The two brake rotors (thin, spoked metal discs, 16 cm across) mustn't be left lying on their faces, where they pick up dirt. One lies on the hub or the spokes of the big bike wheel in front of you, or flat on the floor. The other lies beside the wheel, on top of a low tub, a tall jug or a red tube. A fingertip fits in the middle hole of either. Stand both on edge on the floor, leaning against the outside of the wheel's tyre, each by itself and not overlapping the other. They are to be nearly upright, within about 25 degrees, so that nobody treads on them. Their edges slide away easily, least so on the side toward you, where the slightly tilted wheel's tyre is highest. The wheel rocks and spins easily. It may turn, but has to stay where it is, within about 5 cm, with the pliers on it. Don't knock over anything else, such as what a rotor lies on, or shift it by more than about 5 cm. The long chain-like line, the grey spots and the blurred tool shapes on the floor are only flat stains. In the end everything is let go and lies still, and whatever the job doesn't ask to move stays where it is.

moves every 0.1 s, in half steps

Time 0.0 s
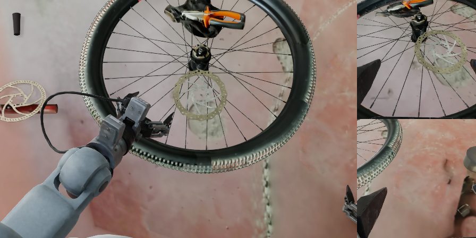C571 R614741291511557581599501486102e574675148 L488737346543557570585501447102e402687219

R478504520496494500500 L475508508494490500500
R456510540493488499500 L452518515486480503500
R451504548493486499500 L447514519488478503500
R451506548493486499494 L450510520489478500500e502506510
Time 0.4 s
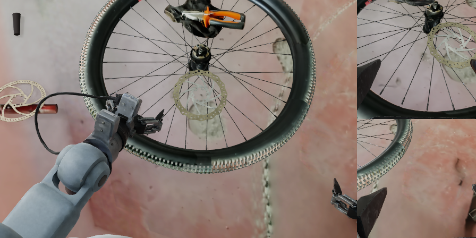C571 R607743297506561579600500493102e577677153 L480741348534563569591498458102e405688218

R448506552492484497494 L444516521486476502500e497504519
R450506546492486497495e538508541 L448514521487482505500
R452506546492486497500e540506544 L450514520488480503494
R448510547490484497500 L442518522486476502494
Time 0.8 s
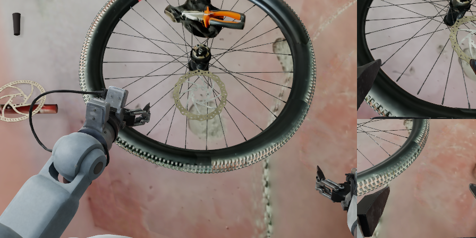C571 R597744306500566575600498503097e584680161 L469744352523571567596496472099e406690221

R452508546491486499500 L447516518487478501495e496506528
R452508546493486499494 L446514522488480503500e460492551
R447510550491486499494e531510561 L443518519487480505500
R449510545491486499500e535504559 L451518518487482505500
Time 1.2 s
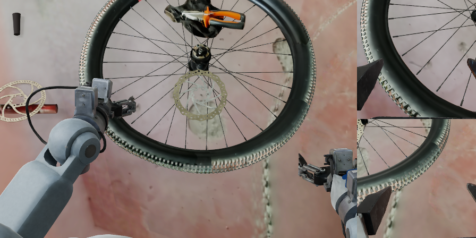C571 R586746315493571570599498512092e588683173 L458748355511578562599495488096e403690228

R454508547492486497500 L451518518486480503500e472492553
R451512548490486497500 L444518521486478503500
R450510546493486499500 L449516519489480505500
R454508545493486499495 L447518519486480503494e489496546
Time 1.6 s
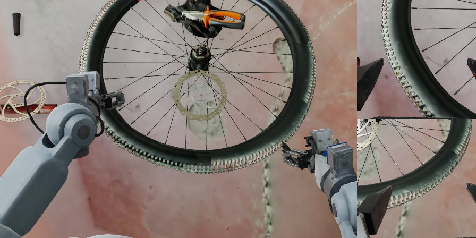C571 R576748324487574565598498521091e594683186 L448752358501584555600497503095e401690236

R454514545490486497495e578454591 L442520522486478502494e485494554
R459512543491486495500 L443516524489480505495
R457514543491486495500 L447522518486480503500
R452518546490486497500 L441524520486476502500e500500548
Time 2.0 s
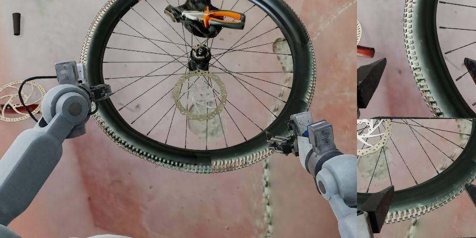C571 R567751333482579559595499530087e605676203 L437756361493589545598499518090e400690245

R458512545492486497500 L442520522488478503500e490492549
R460514545492488497495e516468593 L440522522487480505500
R459518547491488495495 L443528519484478504500
R460516545493488494500 L445526518486478503500e495490552
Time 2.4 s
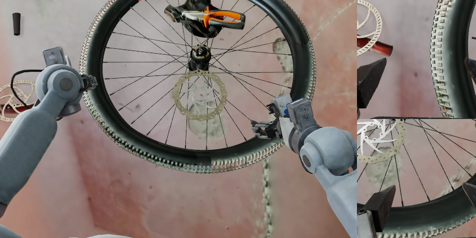C571 R557754342478582553592500539083e607671221 L426761364484593534594504533090e401690254

R459518543494488496500 L443528519486478503494e482480557
R459524543492488497500 L433532521485480506494
R461522542492490497500e482478583 L440534518486480503500
R465520542493490499500 L440536516486480502500e493482552
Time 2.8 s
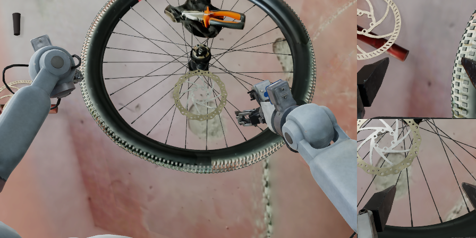C571 R547758350475585547589501546083e604668237 L415767367479595523589509545085e400687264

R468524543494490496500 L440538516486478502500e488474559
R464526545494492496500 L428540519487480505500
R478518524495494498500e483474554 L461528510493488503500
R484520524496496500500e483470554 L464532506493490503500
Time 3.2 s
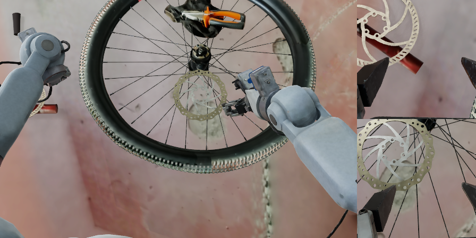C571 R540762357472586542586503550083e597666249 L404773370475596513583514555085e400684274

R484528535496494495500 L457542511490488502500e497474551
R466528538497492497500 L448550510490486502500e496468560
R478520526 L452530509493490505500
R493518520497498497500e475480540 L468528502494492502500
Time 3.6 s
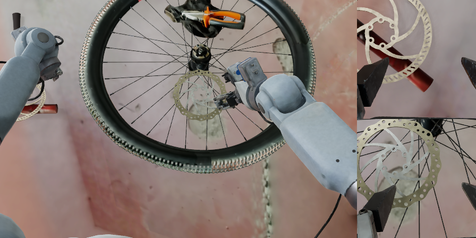C571 R534766362472588539584503554083e591664258 L396781372473596507578518560085e401680282

R491518521e474476543 L476528505494492500500
R486512523498496496500 L476526504494494500500e506482536
R492514516499496498500 L480520504496494500500e500478532
R496512512 L473514502497496503500
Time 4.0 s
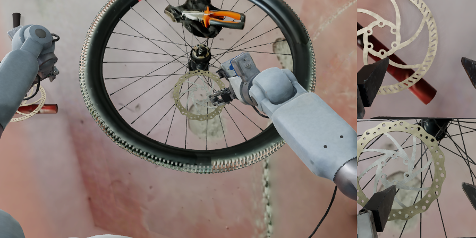C571 R531769366471588537583503556083e586661264 L392785373473596502576519563085e402678287

R498508512499498498500 L481514501497496503500
R495506509e484484524 L487512501
R494506511e484482524 L492512501497498499500
R500506511498498496500 L490512502497496499500e503486523
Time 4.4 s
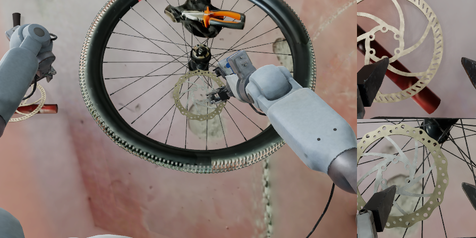C571 R529770368471589537583504556083e583659267 L390788374473596500574520564085e404677290

R499506509 L488512503e504484524
R499504507 L487504501
L491500499
hold
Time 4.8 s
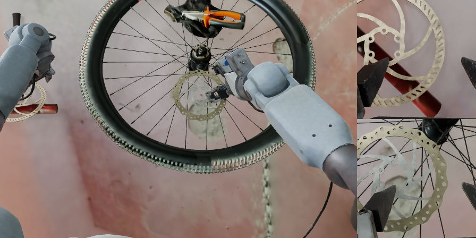C571 R529771369472589536583503556083e580659269 L389789374473596500573521565085e404675293

hold
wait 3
R492512507503498501500 L488514503
R485522515506498500500 L476526505501500502500
R487528512 L480530499
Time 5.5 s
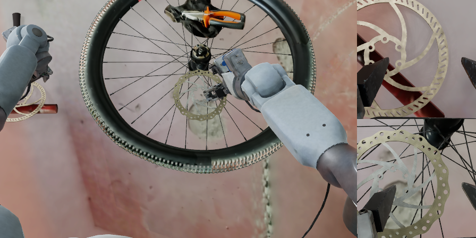C571 R527773371471588538582502558083e577660270 L386791375472596501573521565085e406675294

R493528505 L491526495
R500520506 L497518497
R502516504 L497514499
R503508501 L500508500
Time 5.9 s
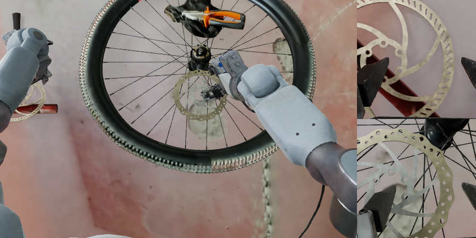C571 R526776372472588538582502557083e573662271 L384795375472596500573521565085e409675296

R501504497 L504504498
R501502497500500500460 L504502498498500501460
R501502497500500500460 L504500498500500500460e498494505
R501502497500500500460 L504500498500500500460e495494504
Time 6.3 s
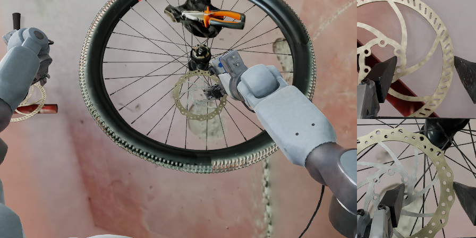C571 R526776372471588538582502557062e573662271 L385795375472596500573521565067e409675297

R502502499500502500460 L501502497500502500460
R502502499500502500460 L502502499500500500460
R502502499500500500460 L502500499500500500460
R502490499 L502490499
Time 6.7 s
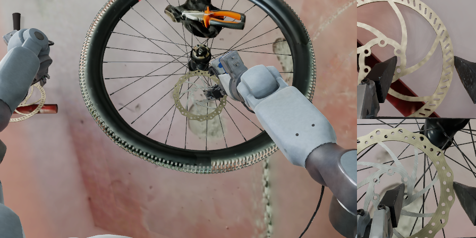C571 R526776372472588538582502557062e573662271 L384795375472596500573522565067e409674297

R502480499 L502480499
R500462500 L499464503
R494446507 L498452505
R491458510 L500466506
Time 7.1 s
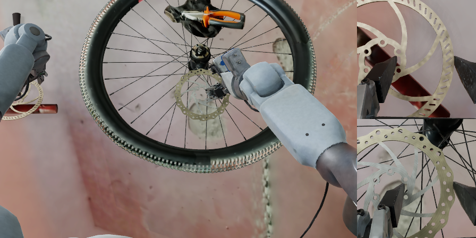C571 R527771371472588538582501557062e578660270 L384788374471596499573522565067e404673294

R492480507 L502488506
R495494504
R497494503e500490506
R497494503
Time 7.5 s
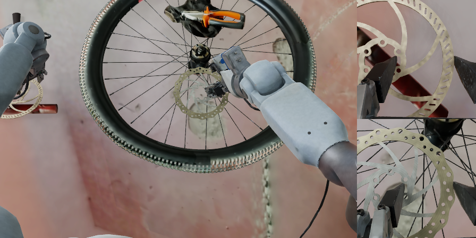C571 R527770371472588538582502557062e579659270 L385787375471596500573522564067e403673294

R498494505
R495496504
R494498502
hold
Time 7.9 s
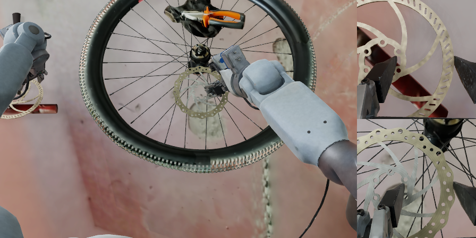C571 R526769372472588538582502557062e579658271 L385787375472596500573522565067e403673294

hold
hold
hold
R501482476509496501490 L512490497508494493490
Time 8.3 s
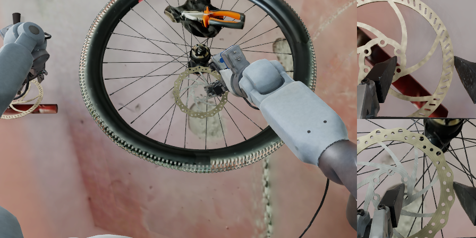C571 R526768371472587539582501558062e581658269 L386787375473596501573520565067e401673292

R502464452518492501490 L523480493514490486490
R498458436520488502490 L526474489515490485490
R482456434520484502490 L534474488519490483490
R477456429522484502490 L540474486520490481490
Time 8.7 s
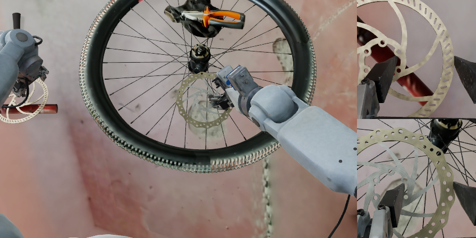C571 R528760362469580550577491563062e596656259 L391783372483598510568504573067e391672283

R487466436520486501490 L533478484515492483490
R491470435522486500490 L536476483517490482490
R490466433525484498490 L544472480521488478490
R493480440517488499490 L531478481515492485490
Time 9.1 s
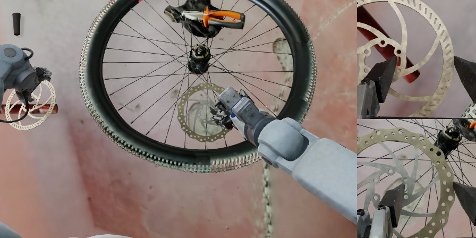C571 R528753351465572560571479567062e607654248 L398779369495598522561486578067e383669271

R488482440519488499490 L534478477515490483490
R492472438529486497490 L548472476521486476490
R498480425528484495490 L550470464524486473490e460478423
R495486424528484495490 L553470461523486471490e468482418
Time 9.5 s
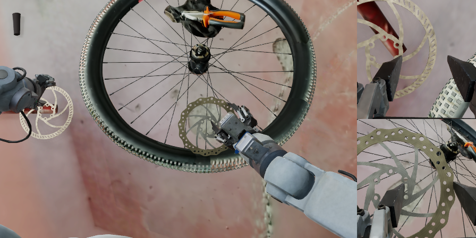C571 R527747340461559570563462568062e613653238 L407774364508593536549465580045e376667258

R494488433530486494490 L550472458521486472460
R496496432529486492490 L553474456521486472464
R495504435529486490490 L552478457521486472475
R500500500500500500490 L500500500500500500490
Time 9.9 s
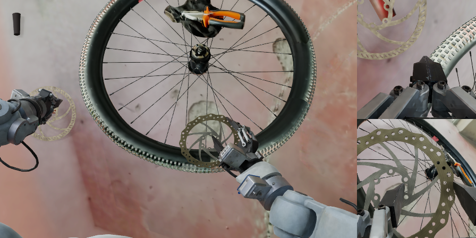C571 R527746329457548576556448564062e616654231 L417771356520586548535448578000e374666244

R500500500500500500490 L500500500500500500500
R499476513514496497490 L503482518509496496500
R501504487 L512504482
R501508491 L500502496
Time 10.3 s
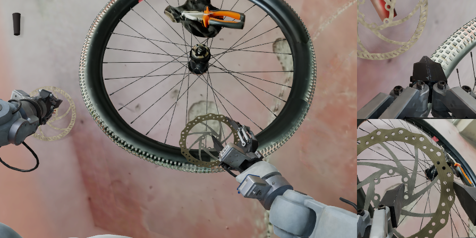C571 R527744330457546578555445563062e616654232 L417770357520584550534447577000e374666244

R501502497
hold
L499502498499514507514
L498508496498526516510
L496512495499530520519
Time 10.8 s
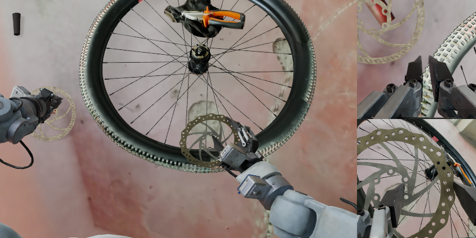C571 R527744330457546578555445563062e616654232 L416770358520586548544449574009e373665246

L498516490497532519512
L495516489497532519519
L493514494498530520513
L496514491498530520518
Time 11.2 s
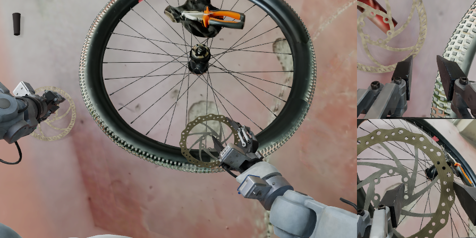C571 R527745330457546577555445563062e616654231 L416772357518589543566457562029e371660252

L498514490497530519513
L496514491497532519518
L495514493498532520513
L495514493498530520518e502498521
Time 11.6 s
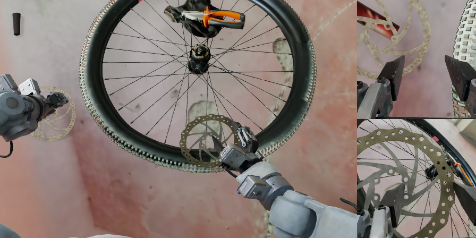C571 R527745330457546577554445563062e616654231 L415774356513592538585470543051e370657258

L497516493497530519512e503500518
L497518493497530519517
L495518493498530520512
L497518493499530518516
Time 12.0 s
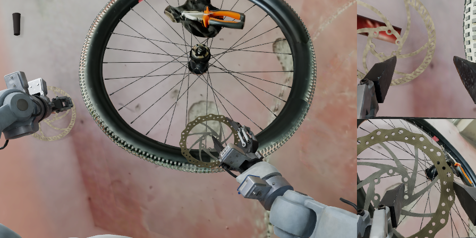C571 R527745330457546577554445563062e616654231 L415777355509594534596483524070e371657262

L497520493499530518510
L493526492498530520511
L497526493497528519506
L498520494497518510500
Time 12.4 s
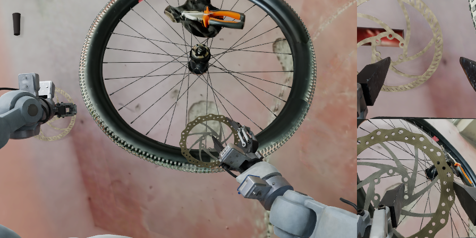C571 R527745330457546577555445563062e616654231 L415781355503595532600495504082e372658266

L500518496499512507500
L497518497499510507500
L500518496499510507500e504498520
L497518497499512507500e505494522
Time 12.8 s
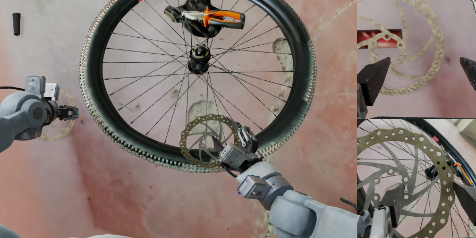C571 R527745330457546577555445563062e616654231 L415783354502595532600499497082e373659268

L495518498499512507500
L494516496499508507500
L498510496
L500506496
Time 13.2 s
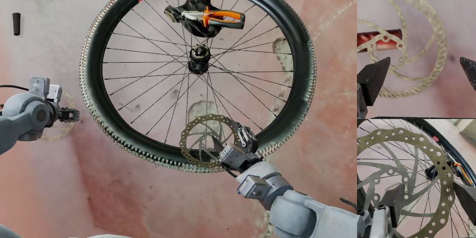C571 R527745330457546577555445563062e616654231 L415786354500595531600503491082e374659270

L497502499
L497502497
L497502497
L499502498
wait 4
L501512502
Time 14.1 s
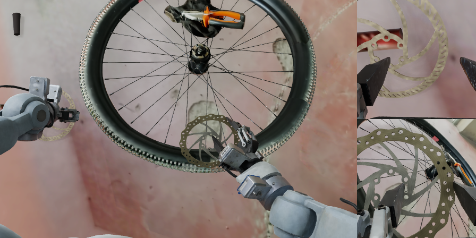C571 R527745330457546577555445563062e616654231 L414786354499595531600504491082e374659270

L500524506
L500528506
L499524509
L497516508
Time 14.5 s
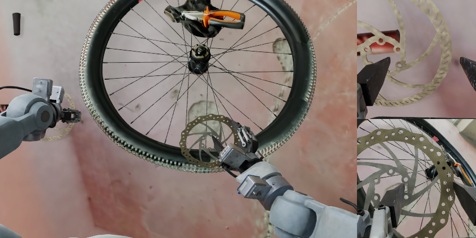C571 R527745330457546577555445563062e616654231 L414791356499595531600504491082e377663270

L498512505e504498516
L499506503e501492513
hold
L499498503500500500460
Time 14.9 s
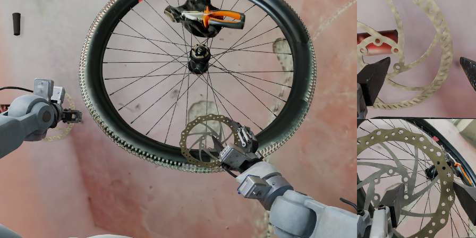C571 R527745330457546577555445563062e616654231 L415792356499595531600504491078e377663272

L499498503500500500460
L498498501500500500460
L498500501500500500460
L498498501500500500460
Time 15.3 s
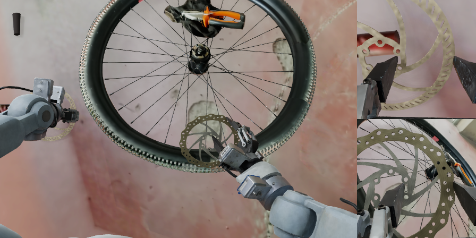C571 R527745330457546577555445563062e616654231 L414792356499595531600504491065e377662272

L500500500500500500460
L500490500
L500480500
L501462502
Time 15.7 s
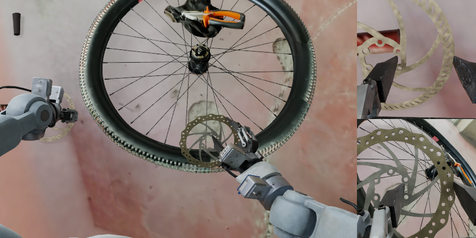C571 R527745330457546577555445563062e616654231 L414790355499595530600504491065e376661272

L502450506
L504466505
L506486504
L504500498
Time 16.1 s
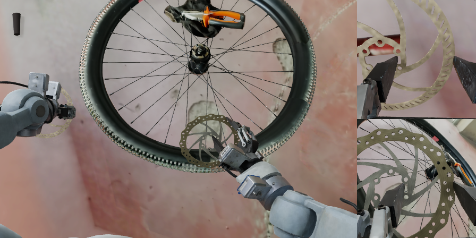C571 R527745330457546577555445563062e616654231 L414785356499595531600504491065e373657272

L503500501
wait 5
R500500485508498499490 L517492493510498487490
R500500470516496496490 L533486486518496475490
R500510457515496494490 L537484470519498473490
R497512456515494494490 L541482468518498471490
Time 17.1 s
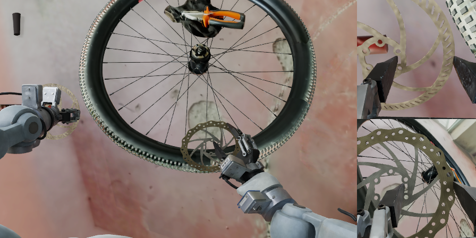C571 R527744326457540581551438559062e616655229 L420782355512590541599490493065e371653268

R497512460517494495490 L543478467516498470490
R504518462517496493490 L543476467516498470490
R505524464515496494490 L545474467518498469490
R502524467517496493490 L545474462516498470490
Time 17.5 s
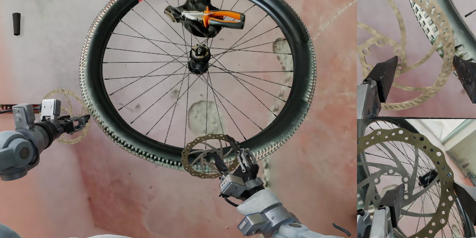C571 R527746318455530584546427551062e615659226 L430776349532578554594467491065e367650262

R500528470517496493490 L544474460513498469490
R498530468517496493490 L548474463515498468490
R500532470516496491490e481534484 L544476465515500468490e501520454
R499532472516496491490e479536485 L541478464512500467490
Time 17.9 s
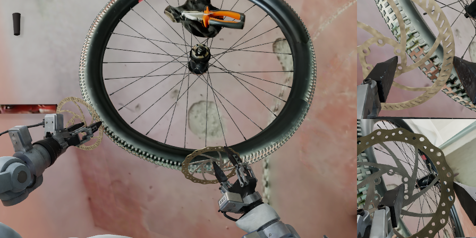C571 R526750312453522586540419542062e611665224 L441770342549561562583446487065e367652255

R504532477517498493490 L532478467513500469490
R501530482519498492490 L533478469513500469490
R501532480518498491490 L530482468510500468490
R500534478518498491490 L529484471510502468490
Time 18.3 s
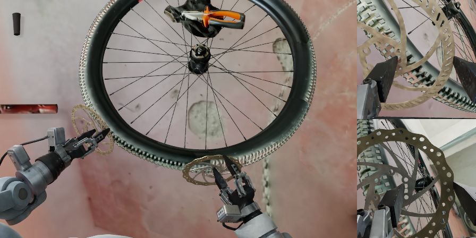C571 R526755309453512587535412531062e606671223 L449765335563542565568429480065e370659247

R500534478518498491490 L524490475513502469490
R501532480516498491490 L520494479511502469490
R502522488508500494490 L508500488506500482490
R502520488510500494490 L507504491506502482490
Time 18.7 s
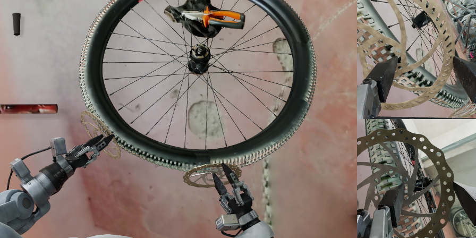C571 R526759306453506588531408523062e601677223 L454763331571524566553419473065e375667241

R498518490515500494490 L514498488509504475490
R498520490510498494490 L508506488505502481490
R502518499 L501514497501500493490
R503514507e489512489 L502512506
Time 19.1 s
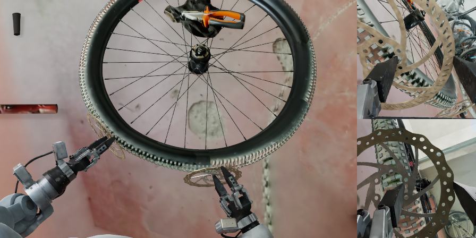C571 R526762305452502588527405517062e597681223 L455763330574515566544415470065e380673240

R497512508e487514490 L509512505
R499512509 L510514504
R500512511 L509514505
R501510508 L505508502
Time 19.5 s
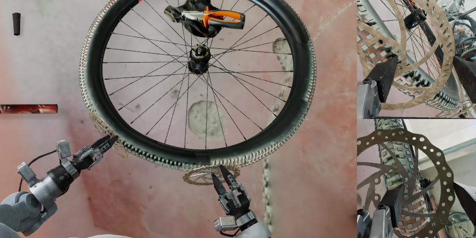C571 R525764306452502588527405517062e595683222 L457765332573514566544415470065e382676241

R502504504 L502504499
L503502497
L503500497
L503500497
L503500497
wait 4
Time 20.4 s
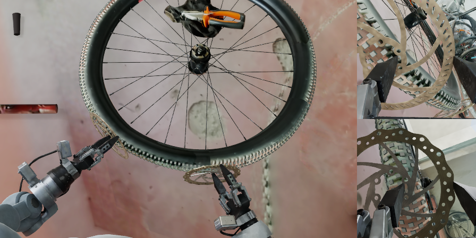C571 R525765307452502588527405517062e594683223 L457766332574514566544415470065e383676241

R498500501500500500517 L500500500500500500518
R500500500500500500517 L500500500500500500518
R500500500500500500515 L500500500500500500516
R500502500500500500506 L500500500501500502505
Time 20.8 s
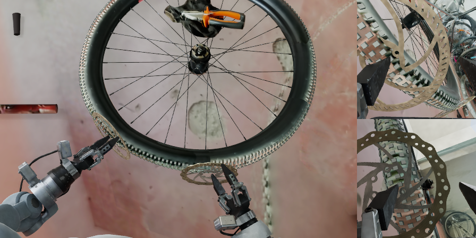C571 R525765307452502588528405517077e594683223 L457766332574514566543415470082e383676241

hold
hold
L497504499
R506500489 L490502491
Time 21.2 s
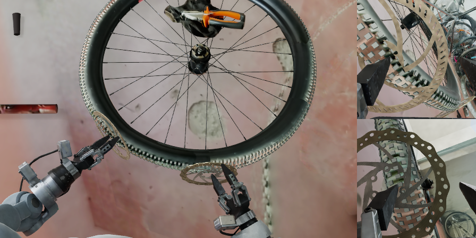C571 R525765307452502588528405517077e595683222 L457765331574514566544415470082e382675241

R512500478 L481498484
R519486466494500496512 L470480475495500504510
R517472458489500494512 L468460474492500507510
R525434472482500492521 L464426487486500514517
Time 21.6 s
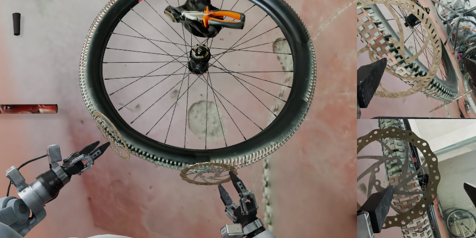C571 R530762300453509588524406523089e602677218 L450762327572522566549416475091e375667240

R532408489477498490515 L466404501483500518512
R520424502487500495510e567424468 L487424505491504510508
R498462505e520478481 L510466498
R488494496 L506498493e502504488
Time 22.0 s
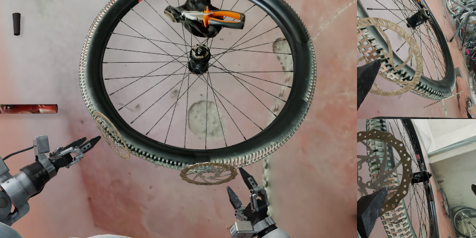C571 R534751300453518587521407530101e614664214 L447751327571530563553418478101e365650244

Le502506488
hold
L500498504
hold
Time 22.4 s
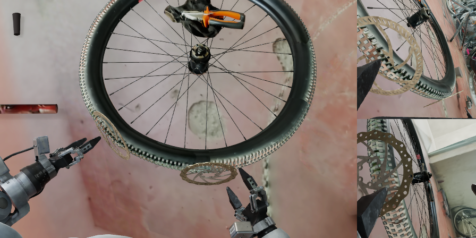C571 R533751300453518587521407530101e614664214 L447751327571530563553418479101e365650243

hold
hold
hold
hold
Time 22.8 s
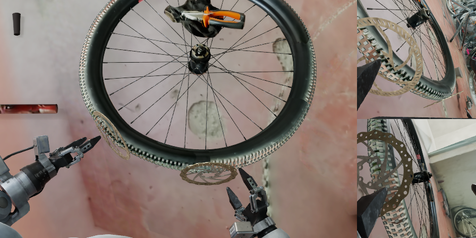C571 R533751300453518587521407530101e614664214 L447751327571530563553418479101e365651243

hold
hold
hold
hold
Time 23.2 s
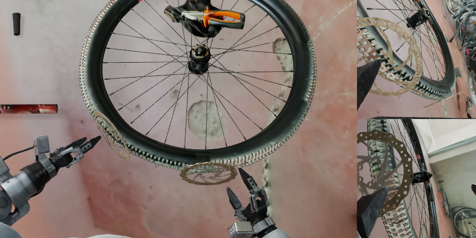C571 R533751300453518587520407530101e614664214 L447751327571530563553418479101e365651243

hold
hold
hold
hold
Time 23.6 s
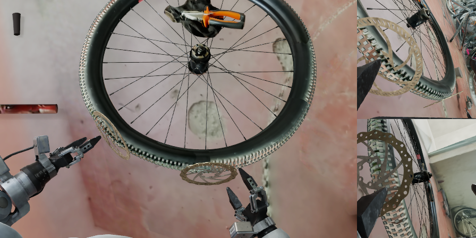C571 R533751300453518587520407530101e614664214 L447751327571530563553418479101e365651243

done
